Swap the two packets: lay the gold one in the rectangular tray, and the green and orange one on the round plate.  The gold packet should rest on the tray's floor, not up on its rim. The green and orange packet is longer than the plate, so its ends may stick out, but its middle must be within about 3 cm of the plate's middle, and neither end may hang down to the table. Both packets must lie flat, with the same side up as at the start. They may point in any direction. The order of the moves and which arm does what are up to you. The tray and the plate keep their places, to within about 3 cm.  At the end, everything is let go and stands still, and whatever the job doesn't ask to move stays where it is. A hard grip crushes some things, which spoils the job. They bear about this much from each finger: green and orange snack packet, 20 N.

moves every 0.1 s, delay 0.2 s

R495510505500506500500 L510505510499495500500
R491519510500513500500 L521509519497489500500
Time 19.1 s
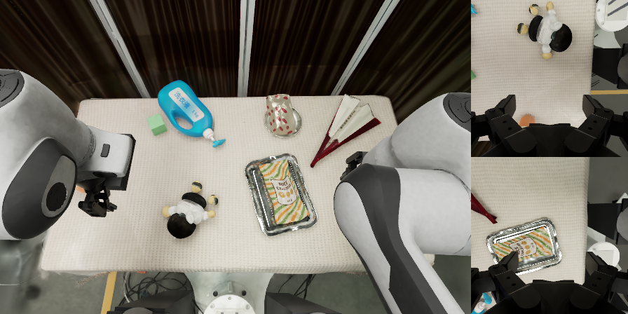C567 R567642284498600497496497400085e564555169 L443640290501600499497499400085e439555172

R489524513500515500500 L526512524497487500500
R486531514499517500500 L532516530495485500500
R486534515499518500500 L535518534494484499500
R487535515499519500500 L536519535494483499500
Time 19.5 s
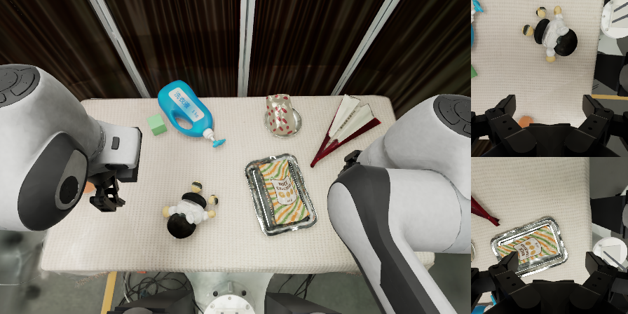C567 R565645286498600499486499401085e564555170 L447641293500600499505499400085e440554176

R487535516499520500500 L537519537493483498500
R487535516499520500500 L538520538493482498500
R488534516499520500500 L537519538494482498500
R488535516499520500500 L538519538494482498500
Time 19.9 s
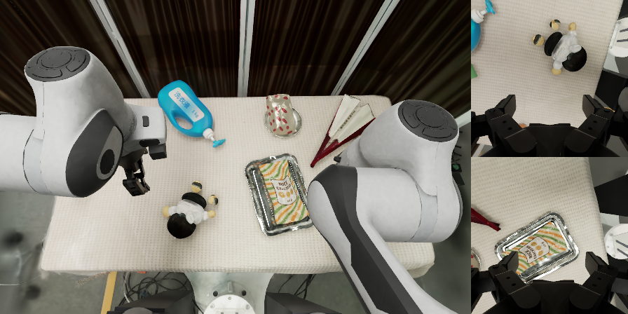C567 R560654291498600500467499406085e562552179 L457646303502600495523495403085e442549191

R487535516499520500500 L539520538494481498500
R487535516499520500500 L538519537494482497500
R487535516499520501500 L538519538494482497500
R487536516499520501500 L539520538494481497500
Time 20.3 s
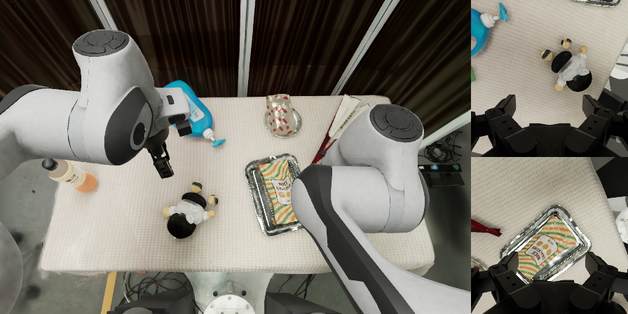C567 R557661295499600501452500412085e561550186 L466650311504600492537491408085e444548204

R487534516499519501500 L538519537494482497500
R487535517498520501500 L539520537495482497500
R486535517498520501500 L540520538495481496500
R486534518498520501500 L540520537495482496500
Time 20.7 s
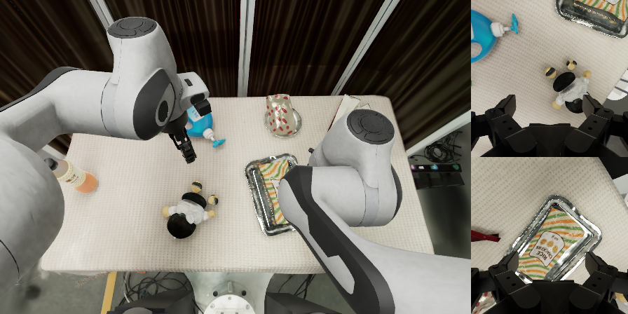C567 R553671299499600501435501424085e560548197 L476655322508599489554486417085e445549220

R487535518499520501500 L540520537495481496500
R487536518499520500500 L541520538495481496500
R489536517499519500500 L540519537495482496500
R491538515498519499500 L541520537495482495500
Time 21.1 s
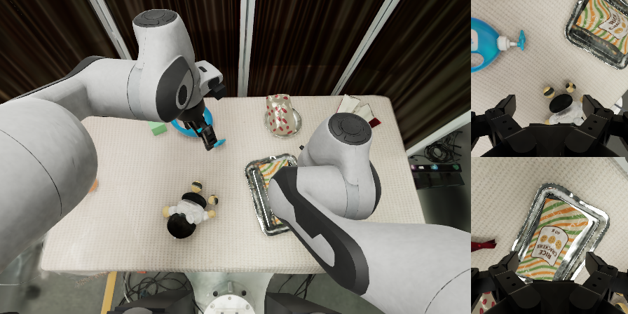C567 R549679303499600502422500438085e560548207 L486659332513598487568482428085e447552232

R492539514498519500500 L541520538496481495500
R493539513499519500500 L540520537496482495500
R495540511499518500500 L540520537496482495500
R496541509499518500500 L541520537496481495500
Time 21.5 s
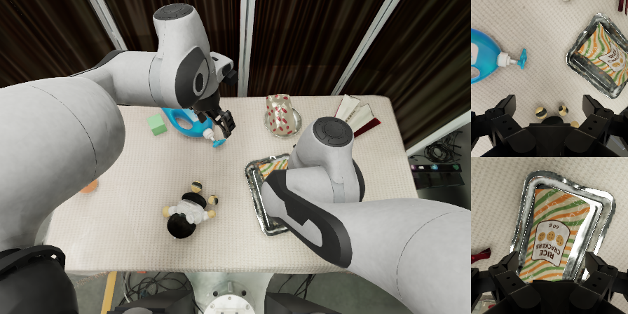C567 R547687306499600501412500452085e561549217 L495663340518598487577478440085e448556242

R496540508499518500500 L540520537496482495500
R497531507499513500500 L541520538496482495500
R498521506499508500500 L541521539497481495500
R501512505499504500500 L540520538497482495500
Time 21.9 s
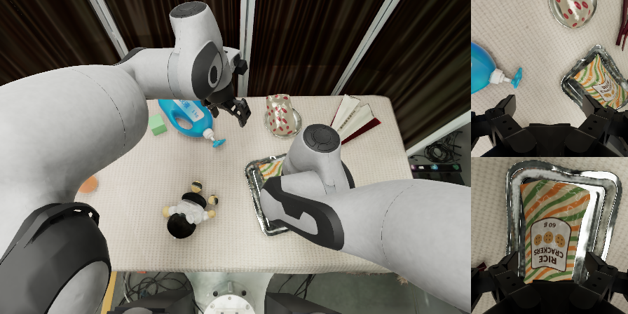C567 R546696307500600501405500467085e562551227 L505667349524596489585474455085e451562252

R502507505 L539521538497481495500
R503505504 L539521539497481495500
R503506503 L538521538498482495500
R502506502 L538522538498482495500
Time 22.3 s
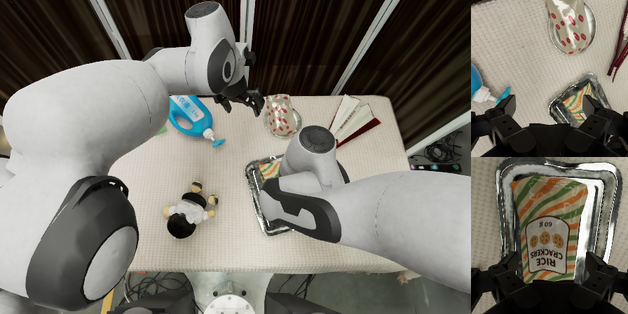C567 R545699308500600501404500472085e563552231 L516672360530595492591469473085e455570261

R501505502 L539524538498481495500
R500504501 L538524537498482495500
L536529534499482495500
L533531530499483495500
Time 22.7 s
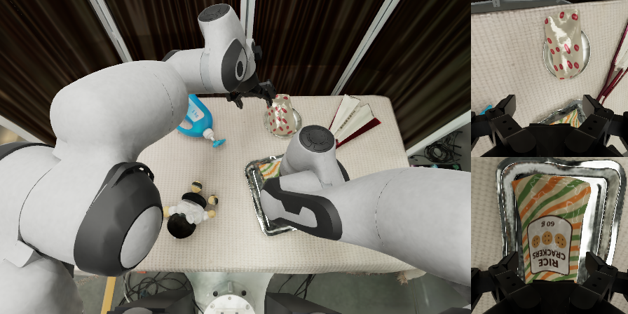C567 R546700309500600500404500473085e563553232 L526677369535593497593464489085e459578268

L529531525499484496500
L525528521499487497500
L520524517499489497500
L516520513500490497500
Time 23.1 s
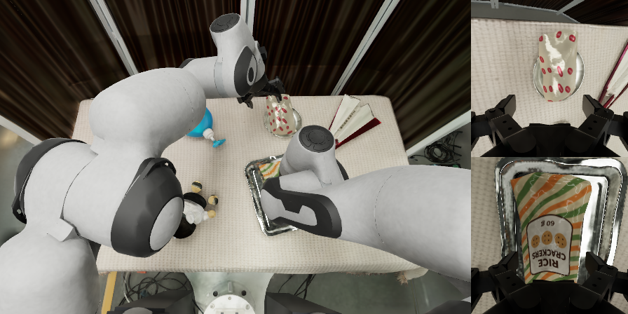C567 R546701309500600500404500473085e563553233 L534685375539592502592461503085e463586272

L513517511500492498500
L510515509500493498500
L509514507500494498500
L508513507500494498500
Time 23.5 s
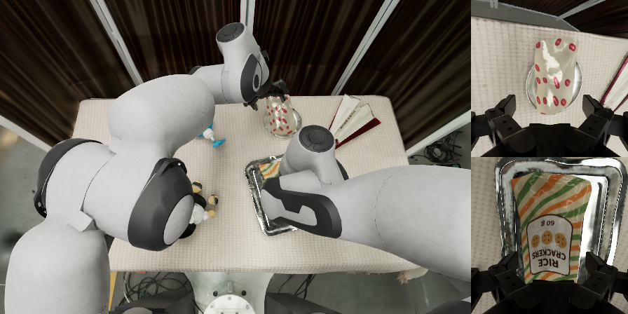C567 R546701309500600500404500473085e563553233 L537689378540591505591459509085e465590274

L508514506499494499500
L508514506499494499500
L507512506500495499500
L506509505500497499500
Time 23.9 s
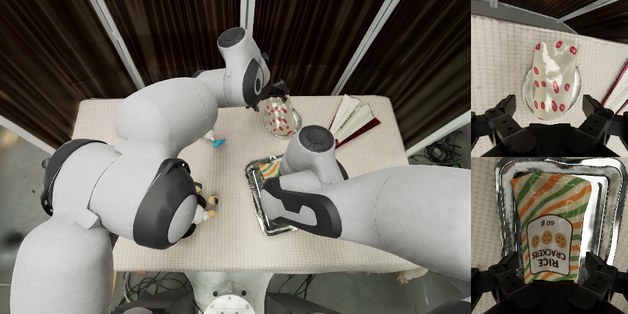C567 R546701309500600500404500473085e563553233 L538692378541591506590459512085e466591275

L505507504
L504505504
L504505504
L503505504
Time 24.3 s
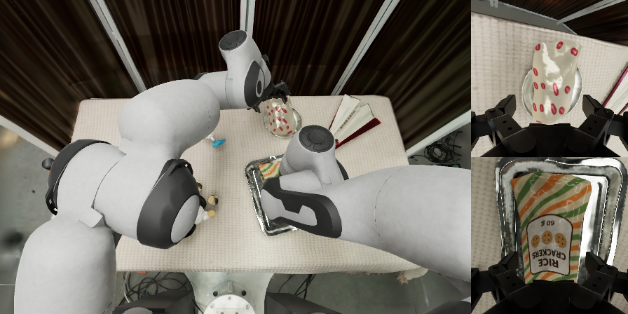C567 R546700309500600500404500473085e563553233 L539693378541591507590458514085e466592275

L503505503
L502504502
L502502502
hold
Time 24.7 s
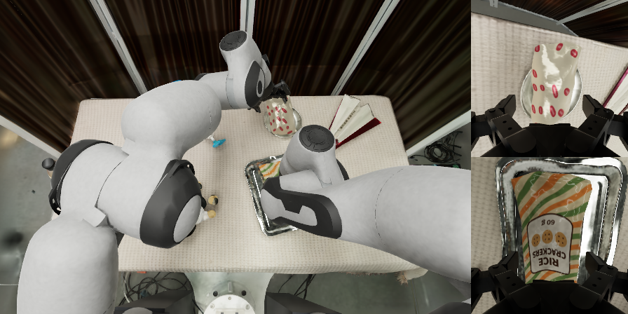C567 R546700309500600500404500473085e563553233 L540694379542591507589458515085e467593275

hold
hold
hold
hold
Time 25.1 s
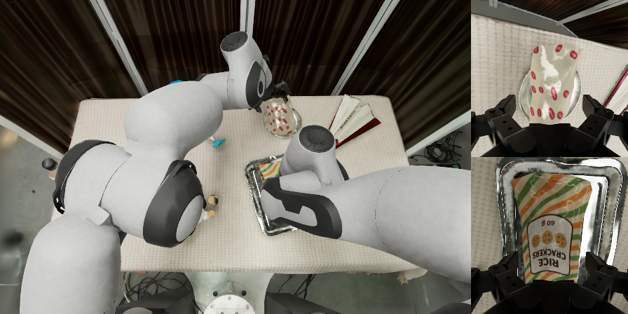C567 R546700309500600500404500473085e563553233 L540694380542591507589458515085e468594275

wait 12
R501508500 L503507496
R502516500 L508514493
R502524500 L511522493500501500500
R501531502 L514528496
R501534503 L515529500
R501533504 L514528503
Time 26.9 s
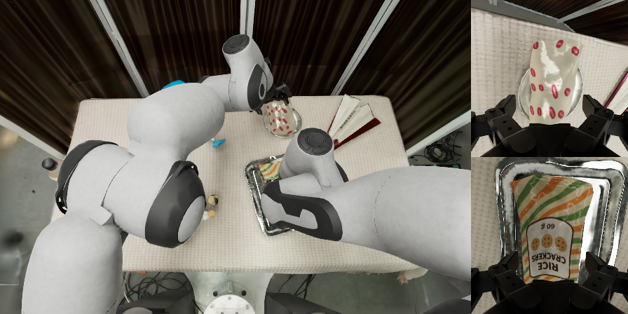C567 R546703308501600501404501471085e564554235 L542698378541591506590458515085e469596276

R500528505 L512522507
R500523507 L511516509
R500516508 L508509510
R500512509 L507504510
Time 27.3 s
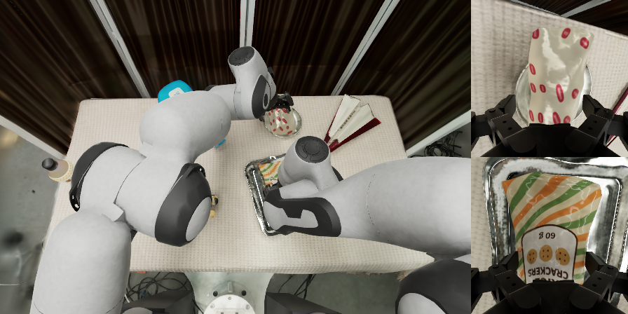C567 R546710307501600500404501471085e564556240 L545705376541591505590459515085e470599277

R500510508 L506502509
R500509508 L505501508
R501508508 L505501507
R501508508 L504502506
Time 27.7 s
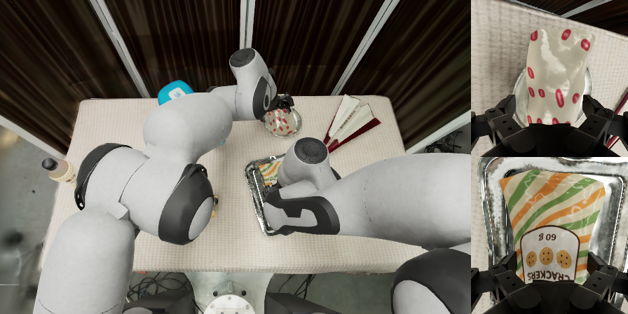C567 R546711307501600500404501471085e565557242 L545706377541591506590458515085e471601277

R501508507 L504503505
R500506505 L503503504
R500504503500501501490 L502502503500500500460
R500501501500500500490 L501501501500500500460
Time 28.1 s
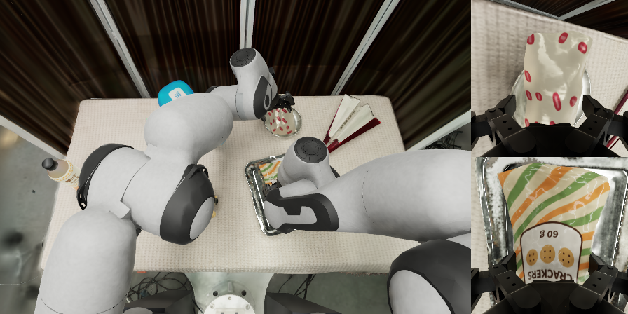C567 R546712308500600500404500472085e565558244 L546706378542591507590458514085e471602277

R500499500500500500492 L500501500500500500460
L499502498499501500460
L498504497499501500460
L496505497499500501460
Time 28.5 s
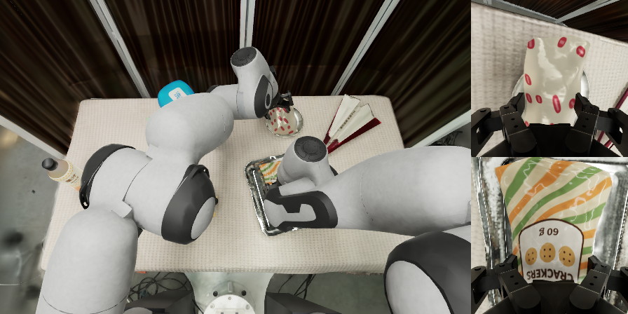C567 R546713309500600500404500472075e565559245 L547705379542590508589457514054e472603278

L496505497499500501460
L497504497499500501460
L497504497499500501460
L497504497499500501460
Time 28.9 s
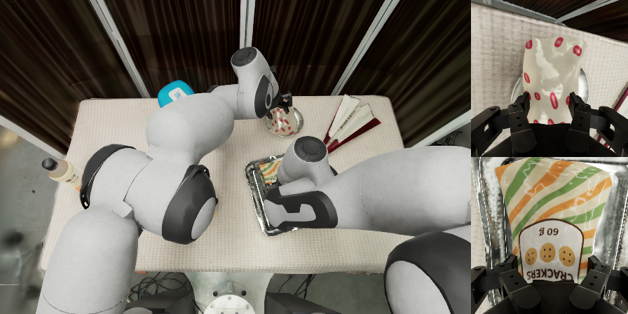C567 R546713309500600500404500472075e565559245 L547705379542590508589457514048e472603278

L497504497
L497504497
L497504497
L497504497
R500487498 L497491497
R500474499 L497479497
R501452498 L497457497
R502432497 L497434497
R503440496 L496438496
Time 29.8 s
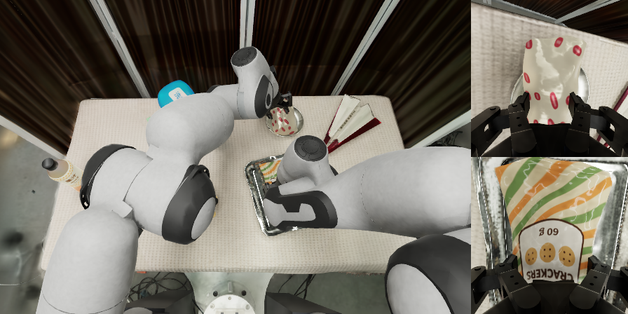C567 R545710310499600500404499473075e564557241 L547704379542590508589457515048e471601277

R504456494 L495451495
R504477491 L493471493
R504491490 L493487491
R504497491 L493493490
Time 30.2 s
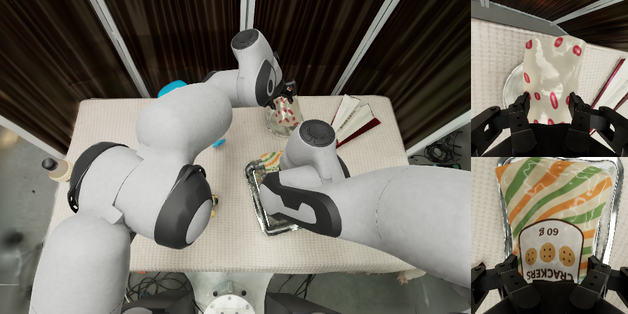C567 R545696311500600502404501473075e563552231 L548691381543590508589456515048e471597276

R503497495 L494493491
R502496498 L495491492
R500496500 L495490494
R499497501 L496491496
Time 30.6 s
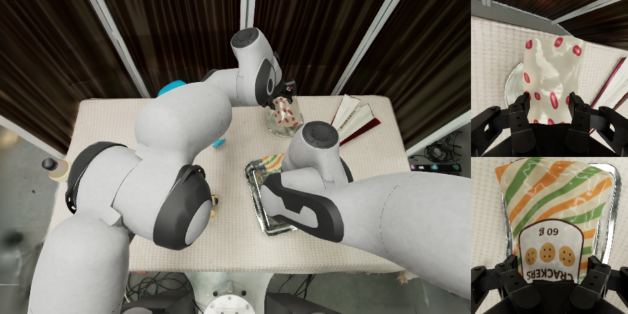C567 R546696309500600500404500473075e563552229 L547691380542590507589457515048e470595275

R499498500 L497495497
L498499499
L500503500
L501504501
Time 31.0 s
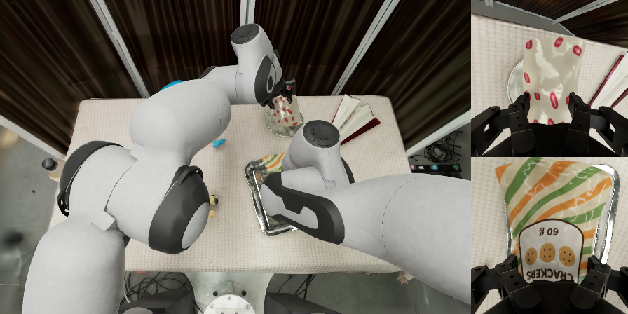C567 R546695309500600500404500472075e562551228 L546688378541591507590458515048e470593274

L502503502
L502502503
L502501503
L502501503
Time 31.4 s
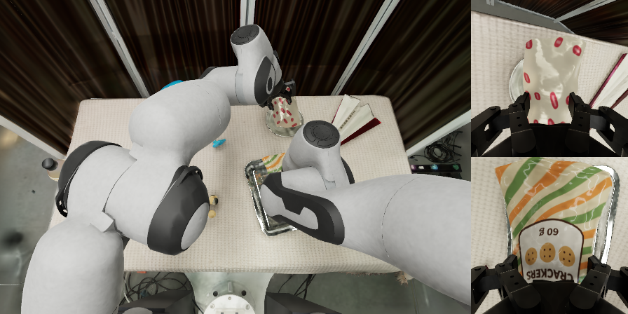C567 R546695309500600500404500472075e562551228 L546689378541591506590459515048e470593274

L502501503
L502501503
L502501503
L502501503
L502501503
L502501503
L502500503
L502500503
L502500502
L502500501
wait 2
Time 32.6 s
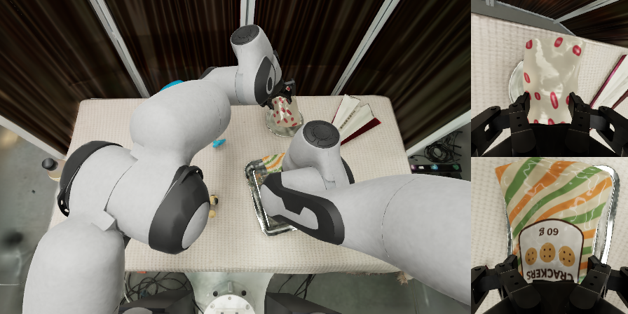C567 R546695309500600500404500472075e562551228 L546689379541591507590458515048e470593274

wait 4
L486493502
L472487505
L468485505
L459480504
L455477500499501499490
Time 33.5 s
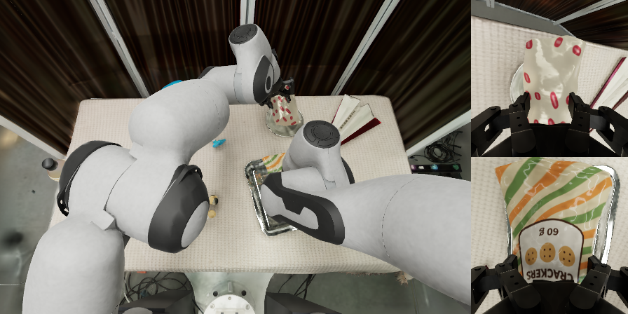C567 R546695309500600500404500472075e562551228 L543688381541591508589458516047e469593274

L454476495
L452474491497501499490
L452473489497501499490
L455474487497501499490
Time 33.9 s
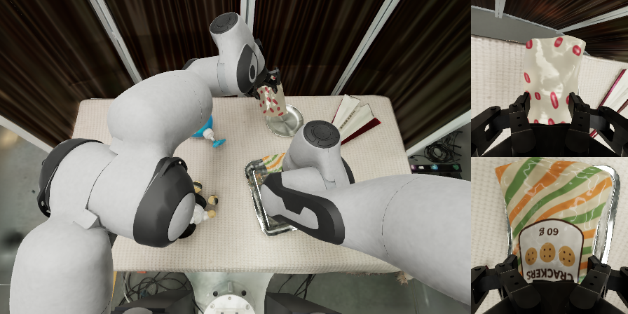C567 R546695309500600500404500472075e562551228 L532684386541591511589458516047e464590275

R500500514 L455475487496501499490
R502500527 L454475487496501499490
R503500536 L455476488497501499490
R504501545 L455477488497501498490
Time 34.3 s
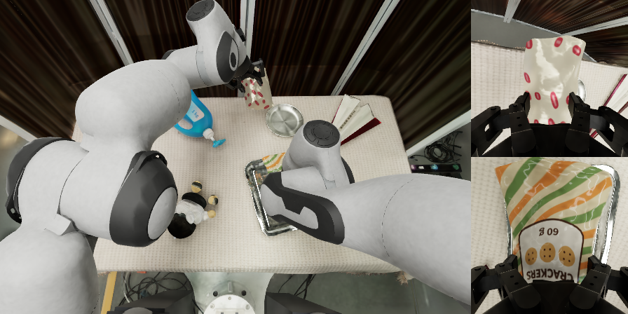C567 R546695310500600501404500473075e563551228 L519677388541591511589458517047e458585273

R505503549 L455477488497501498490
R506503551 L457478488497501499490
R506503553 L460479488497501499490
R506503554 L464480487497502499490
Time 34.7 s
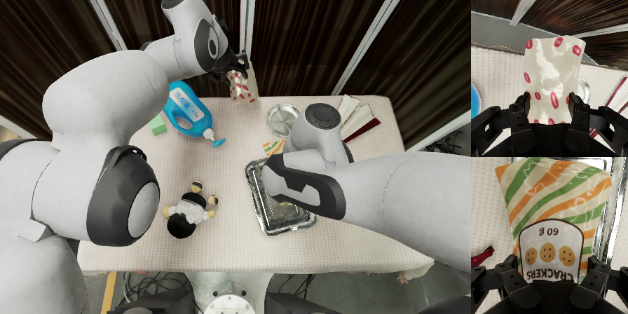C567 R547694323499600502404499473075e564554236 L505671390541591511589458518047e453581272

R505503553 L468482487497502498490
R505503554 L478487485497502498490
R505502554 L487491485497502498490
R506502554 L494494484497502498490
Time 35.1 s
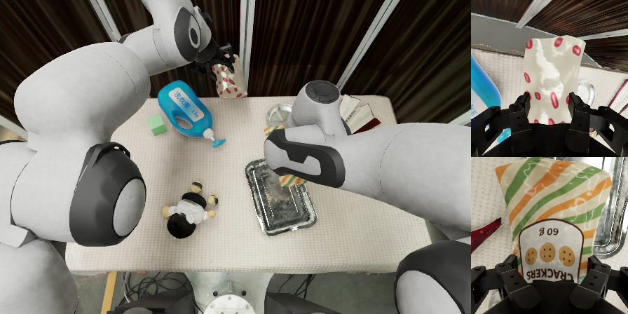C567 R548694335498600501404499473075e566558244 L497667391540591511589458519047e450579271

R506501555 L498496484498502498490
R507501556 L498496484498502499490
R507501555 L498496484498502499490
R507504556499497498500 L497496486
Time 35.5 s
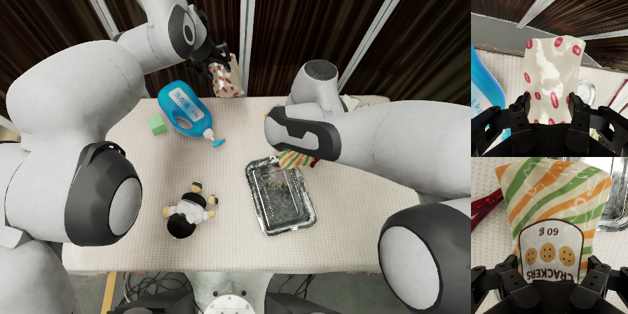C567 R549694351498600501403499474075e567565254 L495666391541591511589458519047e449578270

R507506556499497498500 L497496489
R507508555499497498500 L497497494
R507518551500497498500 L499499497
R507527547500497498500
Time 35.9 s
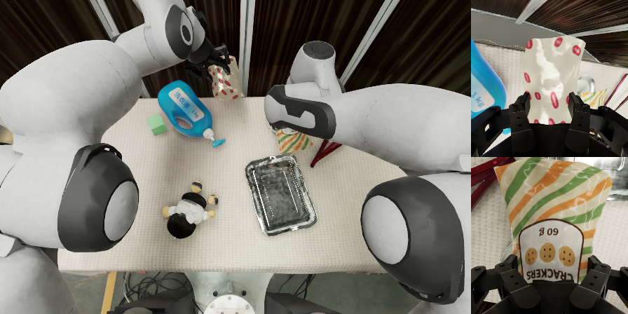C567 R550695364498600500403499474075e567573262 L494665387542590509589457518047e449576269

R507526535500497498500 L501502502
R506529526499497498500 L501502503
R506529520 L501502503
R505524515 L501501503
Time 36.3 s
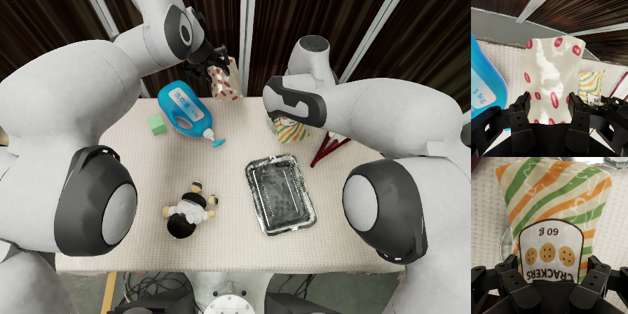C567 R550703373498600500404498473075e567582270 L494665387542591508589458518047e449575268

R505519513 L501501503
R505510512 L501501503
R505502511502498499500 L501501503
R505500510502498499500 L501501503
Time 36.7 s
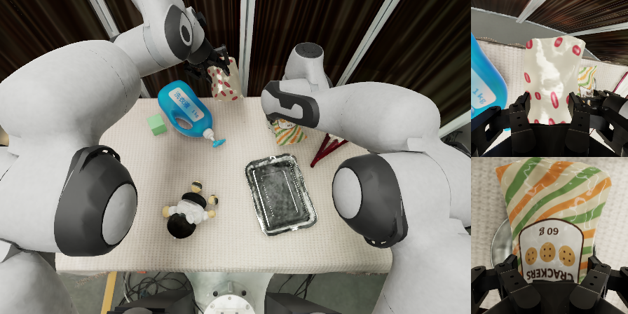C567 R551710375499600499404498473075e567587274 L494665387542591508589458518047e449575268

R506500509 L501501503
R506500509 L501501503
R506500509 L501501503
R505500508501498499510 L500501504
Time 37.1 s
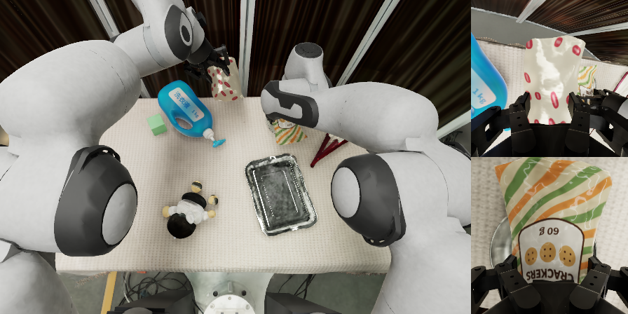C567 R551710375499600499404498473075e567588274 L494665387542591508589458518047e449575268

R503500505501499499510 L500500504
R502500503501499500508 L500500503
L500500503
hold
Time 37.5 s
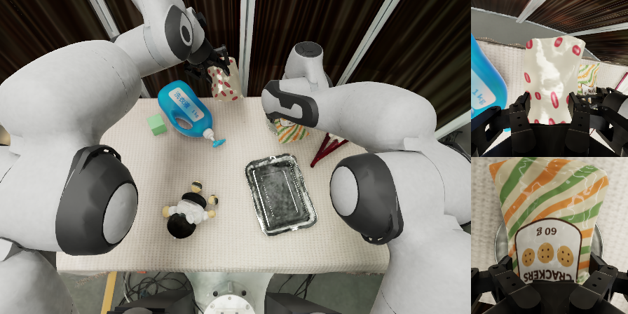C567 R552711377500600500404500472085e567589275 L494665387542591508589458518047e449576268

hold
R499499499
R498499499
R498499498
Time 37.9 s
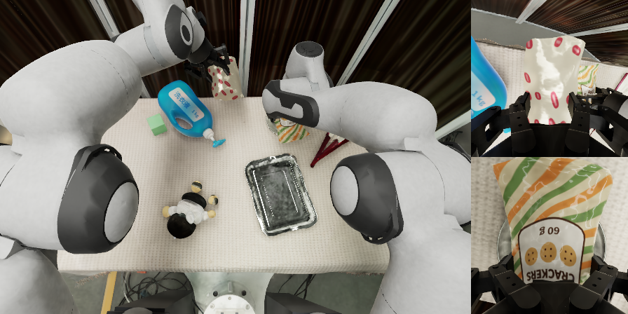C567 R552711378500600500404500471085e567589275 L494665388542590509589457518047e449576268

R498499498
R498492498
R499485498
R500473498
R500465497
R500464495
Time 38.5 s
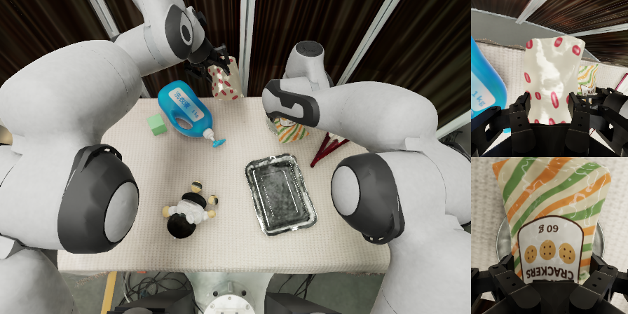C567 R552710378499600501404500471085e567589275 L494665388542590509589457518047e449576268

R500466491
R500471489496501500500
R500476488496501500500
R499481488496501500500
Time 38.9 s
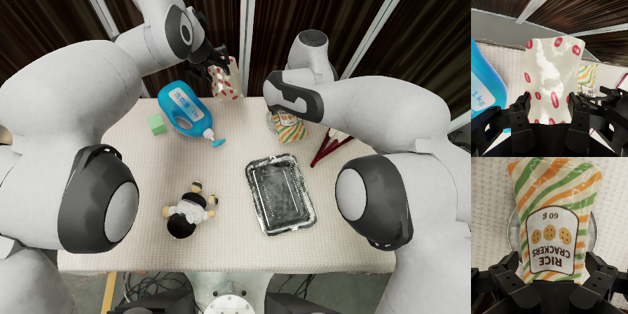C567 R552700380500600504404501471085e567585272 L494665388542590509589457518047e449576268

R499483488496501501500
R498485488496501501500
R498485488497501501500
R498484488497501501500
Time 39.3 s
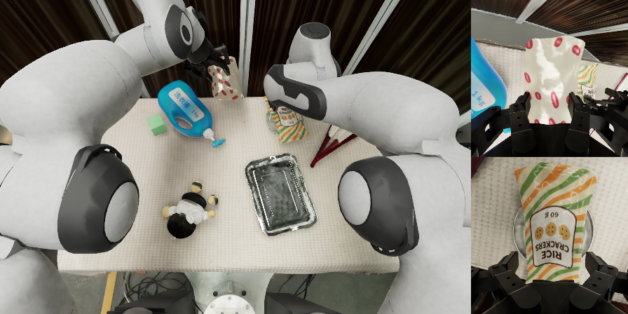C567 R552696380501600503404502471085e567583271 L494665388542590509589457518047e449576268

R498485488496501501500
R498488487496501501500
R498491487496501501500
R498493488496501501500
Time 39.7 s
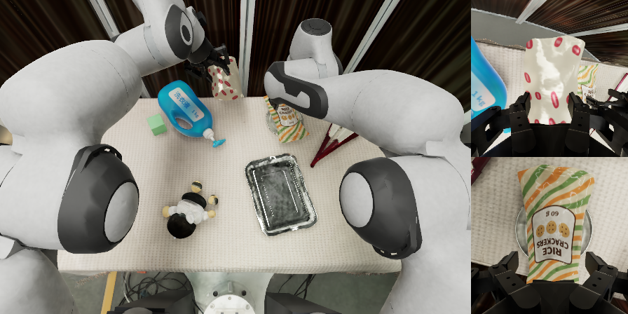C567 R552694380501600503404502471085e567582270 L494665388542590509589457518047e449576268

R497494488496501501500
R497494488497501502500
R497494490498501502500
R498496493
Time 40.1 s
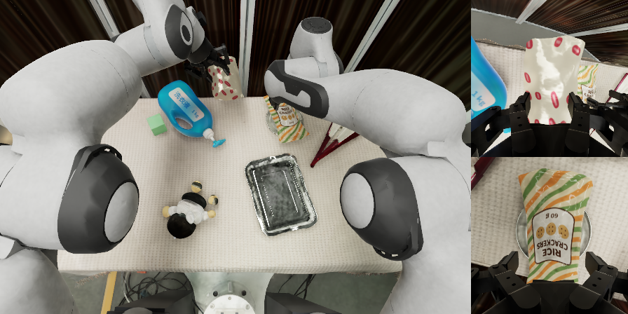C567 R552693379501600502404501471085e567581270 L494665388542590509589457518047e449576268

R500498495
R501500498
hold
R501502501
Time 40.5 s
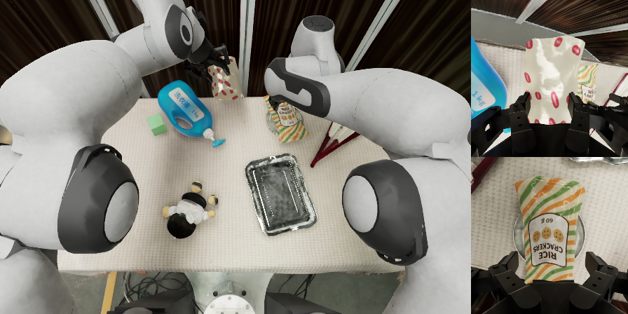C567 R552691377500600501404500472085e567580269 L494665388542590509589457518046e449576268

R501501501
R501501502
R500500502
R500500502
R500500502
R500500502
R500500502
R500500502
R500500502
R500500502
R500500502
R500500502
R500500502
R500500502
R509501490
R518501477
R524501468
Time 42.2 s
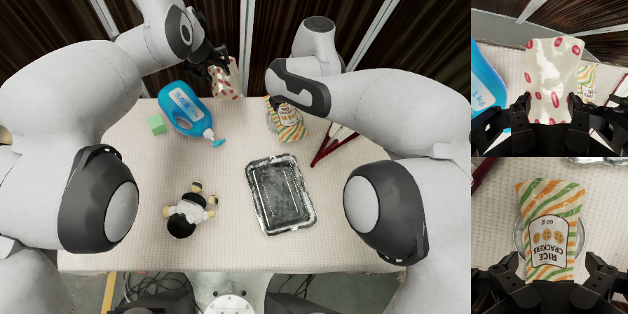C567 R552691377499600501404500472085e568579268 L494665388542590509589457518046e449576268

R529499459 L506503488
R530497454 L512506478
R530496450 L517508468
R522497458 L515505469
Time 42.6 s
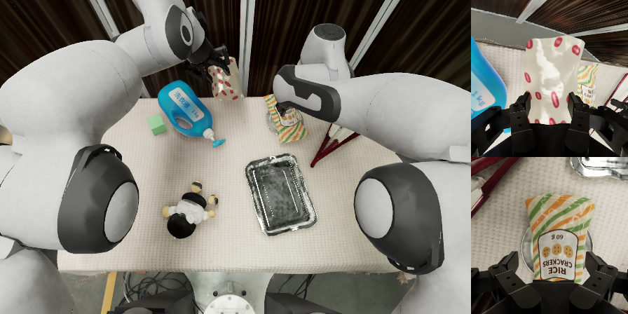C567 R558693371499600501404499472085e569576265 L495666387542590509589457518046e449576268

R521497457 L516504464500499500490
R522498456 L517503460
R525498453 L519504455
R521498460 L516502461
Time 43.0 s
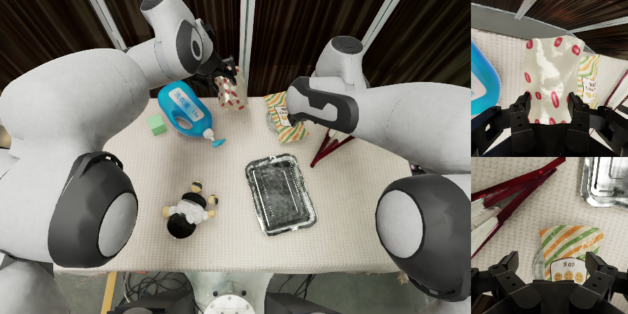C567 R567692360499600501404499472085e572569258 L501670379541591508589458518046e450572264

R522498459499500499500 L516503460
R523497458 L516504459500497498490
R525498455 L518505455500497498490
R520498462 L514504463
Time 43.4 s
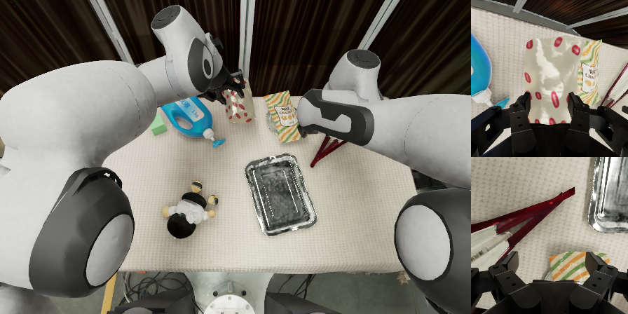C567 R574692350499600500404499472085e573564252 L507672369541591508589458518046e452568259

R521498460 L514504461
R522498459 L515503460
R525498455 L517505457
R520498462 L514503464
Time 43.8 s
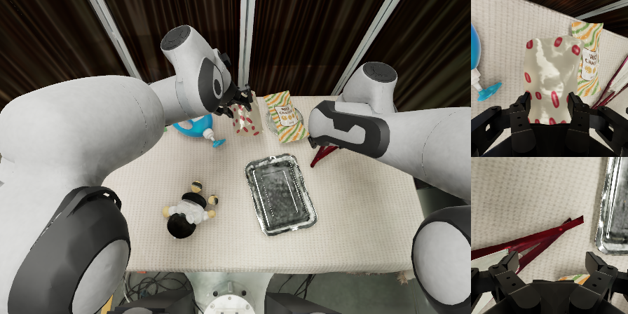C567 R581692341500600500404499472085e574560246 L512675359541591509589458519046e453564254

R521498461 L515503463
R521498460 L516504461500497499490
R523498457 L518505457500497499490
R518498465 L513503465
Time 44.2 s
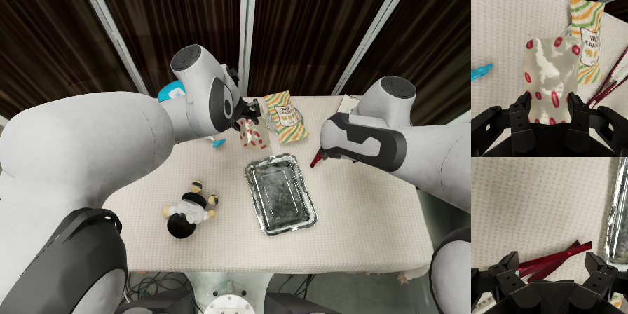C567 R589692331500600500404499472085e575557240 L518678349541591509589458519046e455561250

R516498467 L514503464
R514498469 L514503463
R515499467 L517505459
R512499473 L513503467
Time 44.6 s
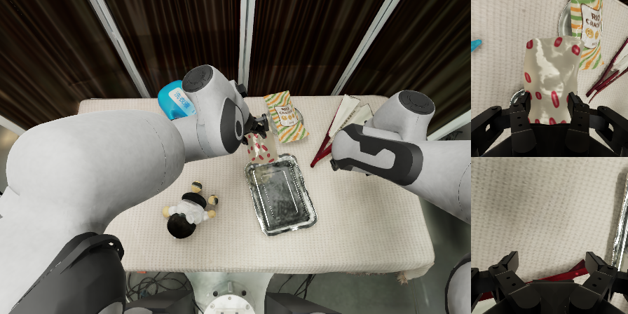C567 R595692324500600500404499472085e575555236 L523680340541591509589458519046e456560247

R507499481 L514504466
R502499489 L514504465501497500490
R498499493 L517506460501497499490
R498500494 L513503467
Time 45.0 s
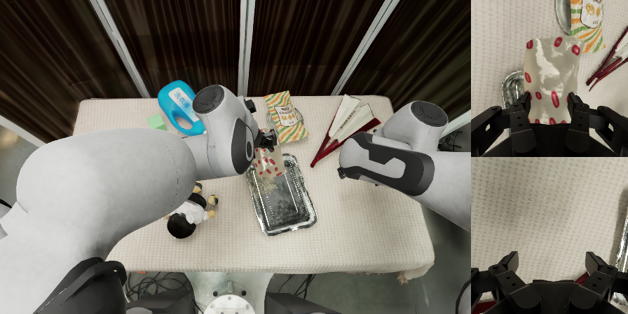C567 R599692318500600500404500472085e575553232 L528683330541591509589458519046e458558244

R498500495 L514506466
R498500495 L513508466
R498500497 L515511463500497500490
R499500498 L512508471
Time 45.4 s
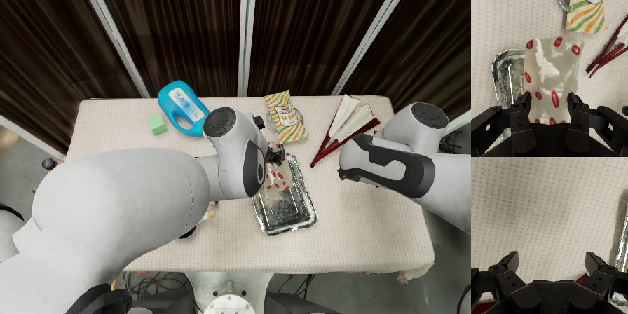C567 R598692317500600500404500472085e575553232 L534686319542590510588457520046e460557241

R499500500 L511516474
L510524477
L508528481
L507536486
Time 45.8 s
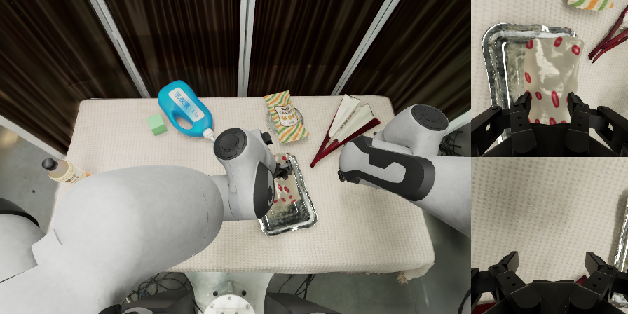C567 R598691316500600500404500472085e574553231 L538689311541591510588458521046e462558240

L505540491
L503537497
L502532502
L503521506
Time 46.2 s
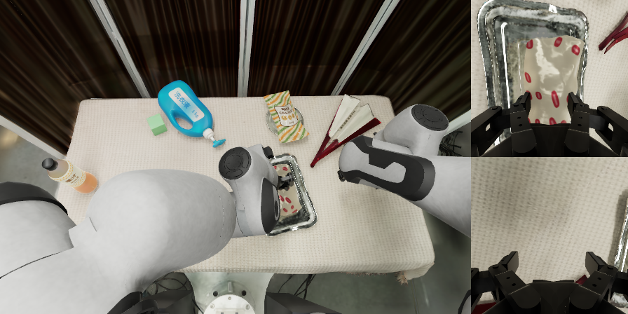C567 R598691316500600500404500472085e574553231 L540699304540591511588458522046e465561244

L504512508
L505506508
L505503507
L504502506
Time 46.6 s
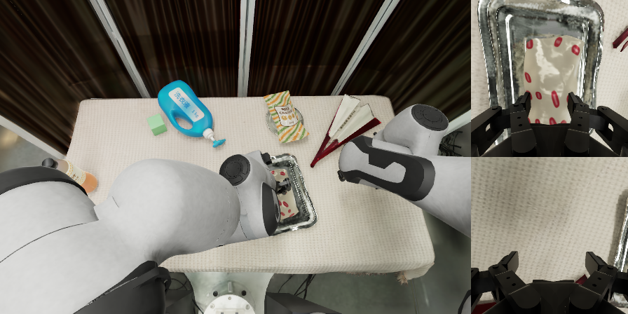C567 R598691316500600500404500472085e574553231 L539704304540591510588459522046e466564249

L504502505
L503503504500500499539
L502503503500500499539
L501503502500500499539
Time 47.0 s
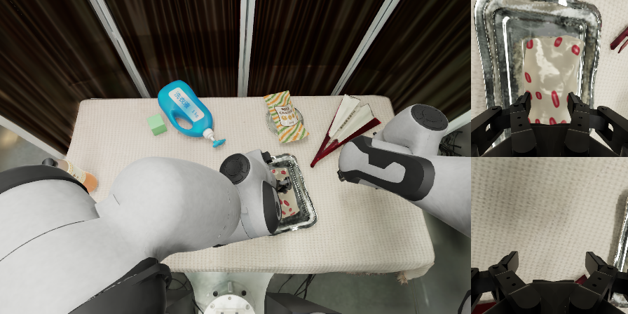C567 R598691316500600500404500472085e574553231 L540703305541591511588458522046e466564249

L500501501500500500531
L500500500500500500522
L500500500500500500513
hold
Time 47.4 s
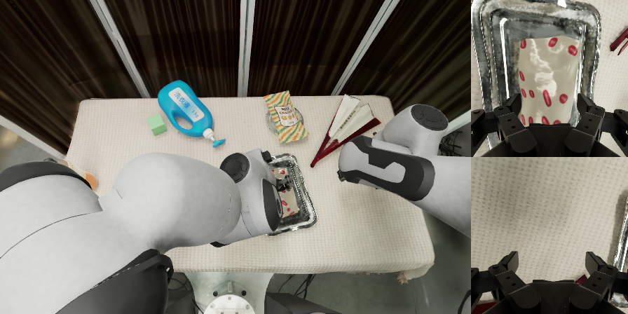C567 R598691316500600500404500472085e574553231 L540704306542590511588457522076e466565251

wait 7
L496493498
L493486498
L488475496
L484467495
L482467492
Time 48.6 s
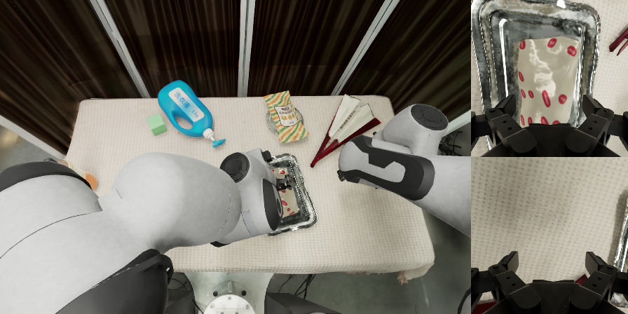C567 R598692316500600500404500472085e574553231 L541704306542590511587457522085e466565250

L481468490
L481472489
L482476489497499501500
L484479490497499502500
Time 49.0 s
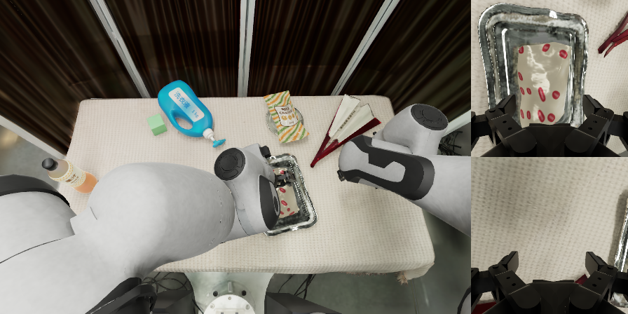C567 R598692316500600500404500472085e574553231 L538695307543590512587456521085e463560244

L485482490497499502500
L486484490
L487486490
L488486490
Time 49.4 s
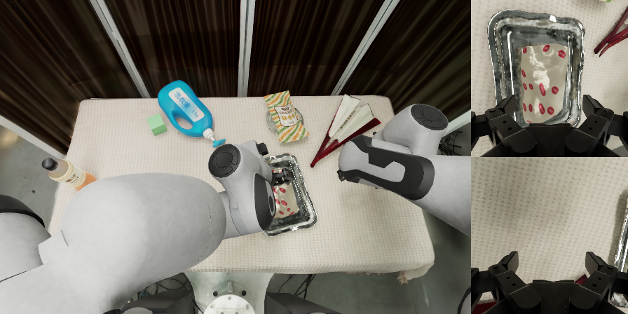C567 R598692316500600500404500472085e574553231 L536691307542590512587456521085e461557239

L488487490
L490490490
L491492491
L492494491
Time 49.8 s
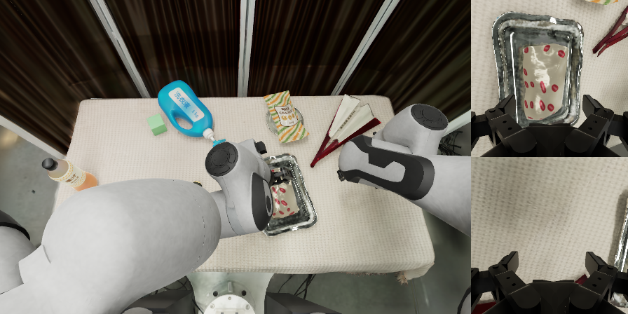C567 R598692316500600500404500472085e574553231 L535689306542590512587456521085e460556237

L492495491
L492496492
L492496492
L493495493
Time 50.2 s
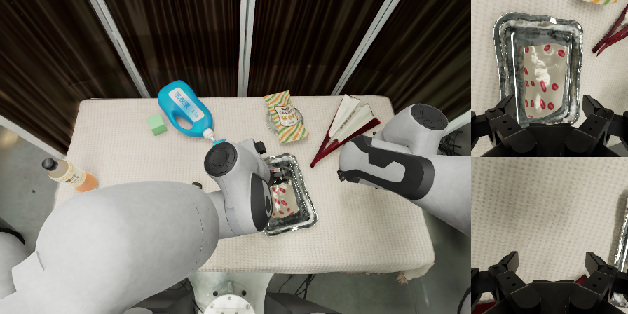C567 R598692316500600500404500472085e574553231 L534688306542590512587456522085e460555235

L496495495
L498497496
L500499498
hold
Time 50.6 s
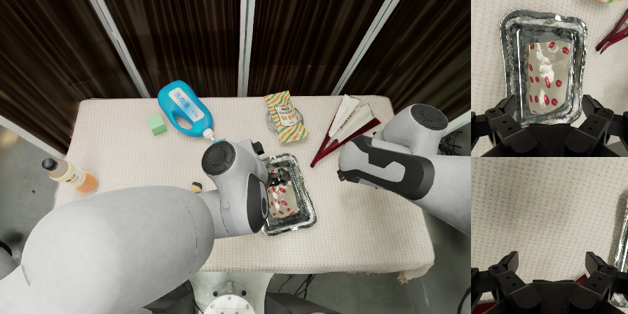C567 R598692316500600500404500472085e574553231 L533687304541591511588458523085e459554233

L501502501
L501502502
L501502502
L502502502
L502502502
L502502502
L502502502
L502502502
L502502502
L502501502
L502500502
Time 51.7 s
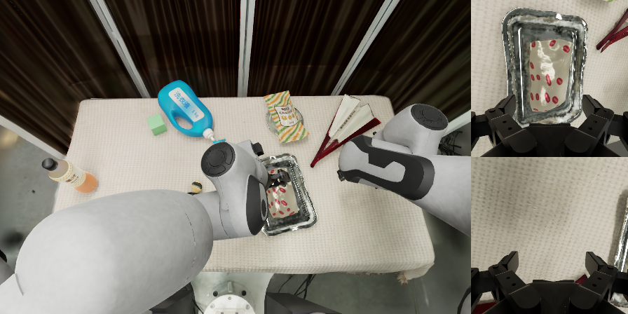C567 R598692316500600500404500472085e574553231 L532687303541591510588458523085e459554232

L502500503
L501500502
hold
hold
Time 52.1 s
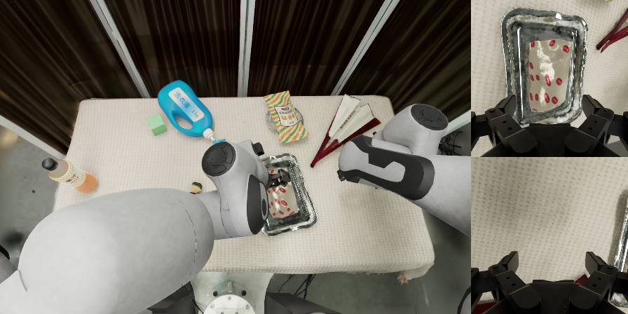C567 R598692316500600500404500472085e574553231 L533687304541591510588458523085e459554233

hold
hold
hold
hold
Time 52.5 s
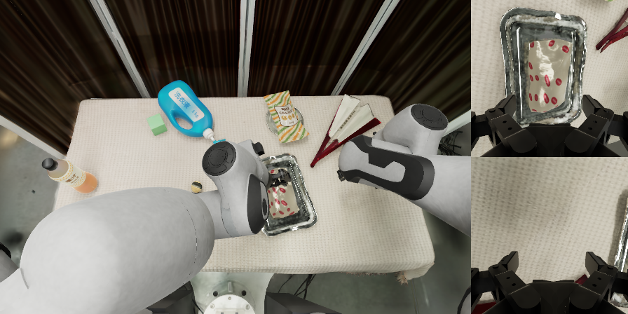C567 R598692316500600500404500472085e574553231 L533687304541591510588458523085e459554233

hold
hold
hold
hold
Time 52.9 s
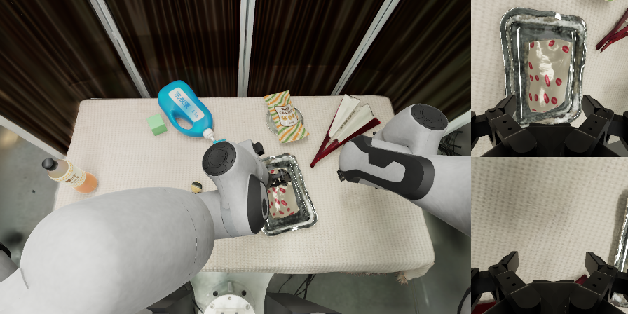C567 R598692316500600500404500472085e574553231 L533687304541591510588458523085e459554233

hold
hold
hold
hold
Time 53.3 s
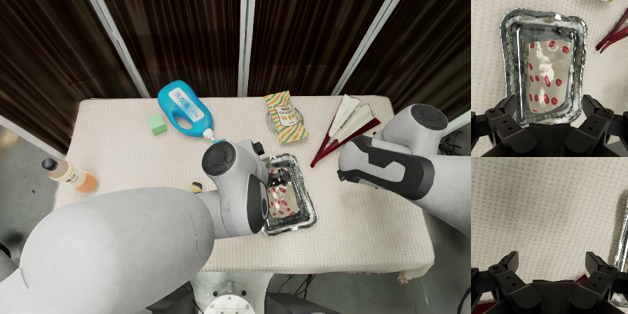C567 R598692316500600500404500472085e574553231 L533687304541591510588458523085e459554233

done
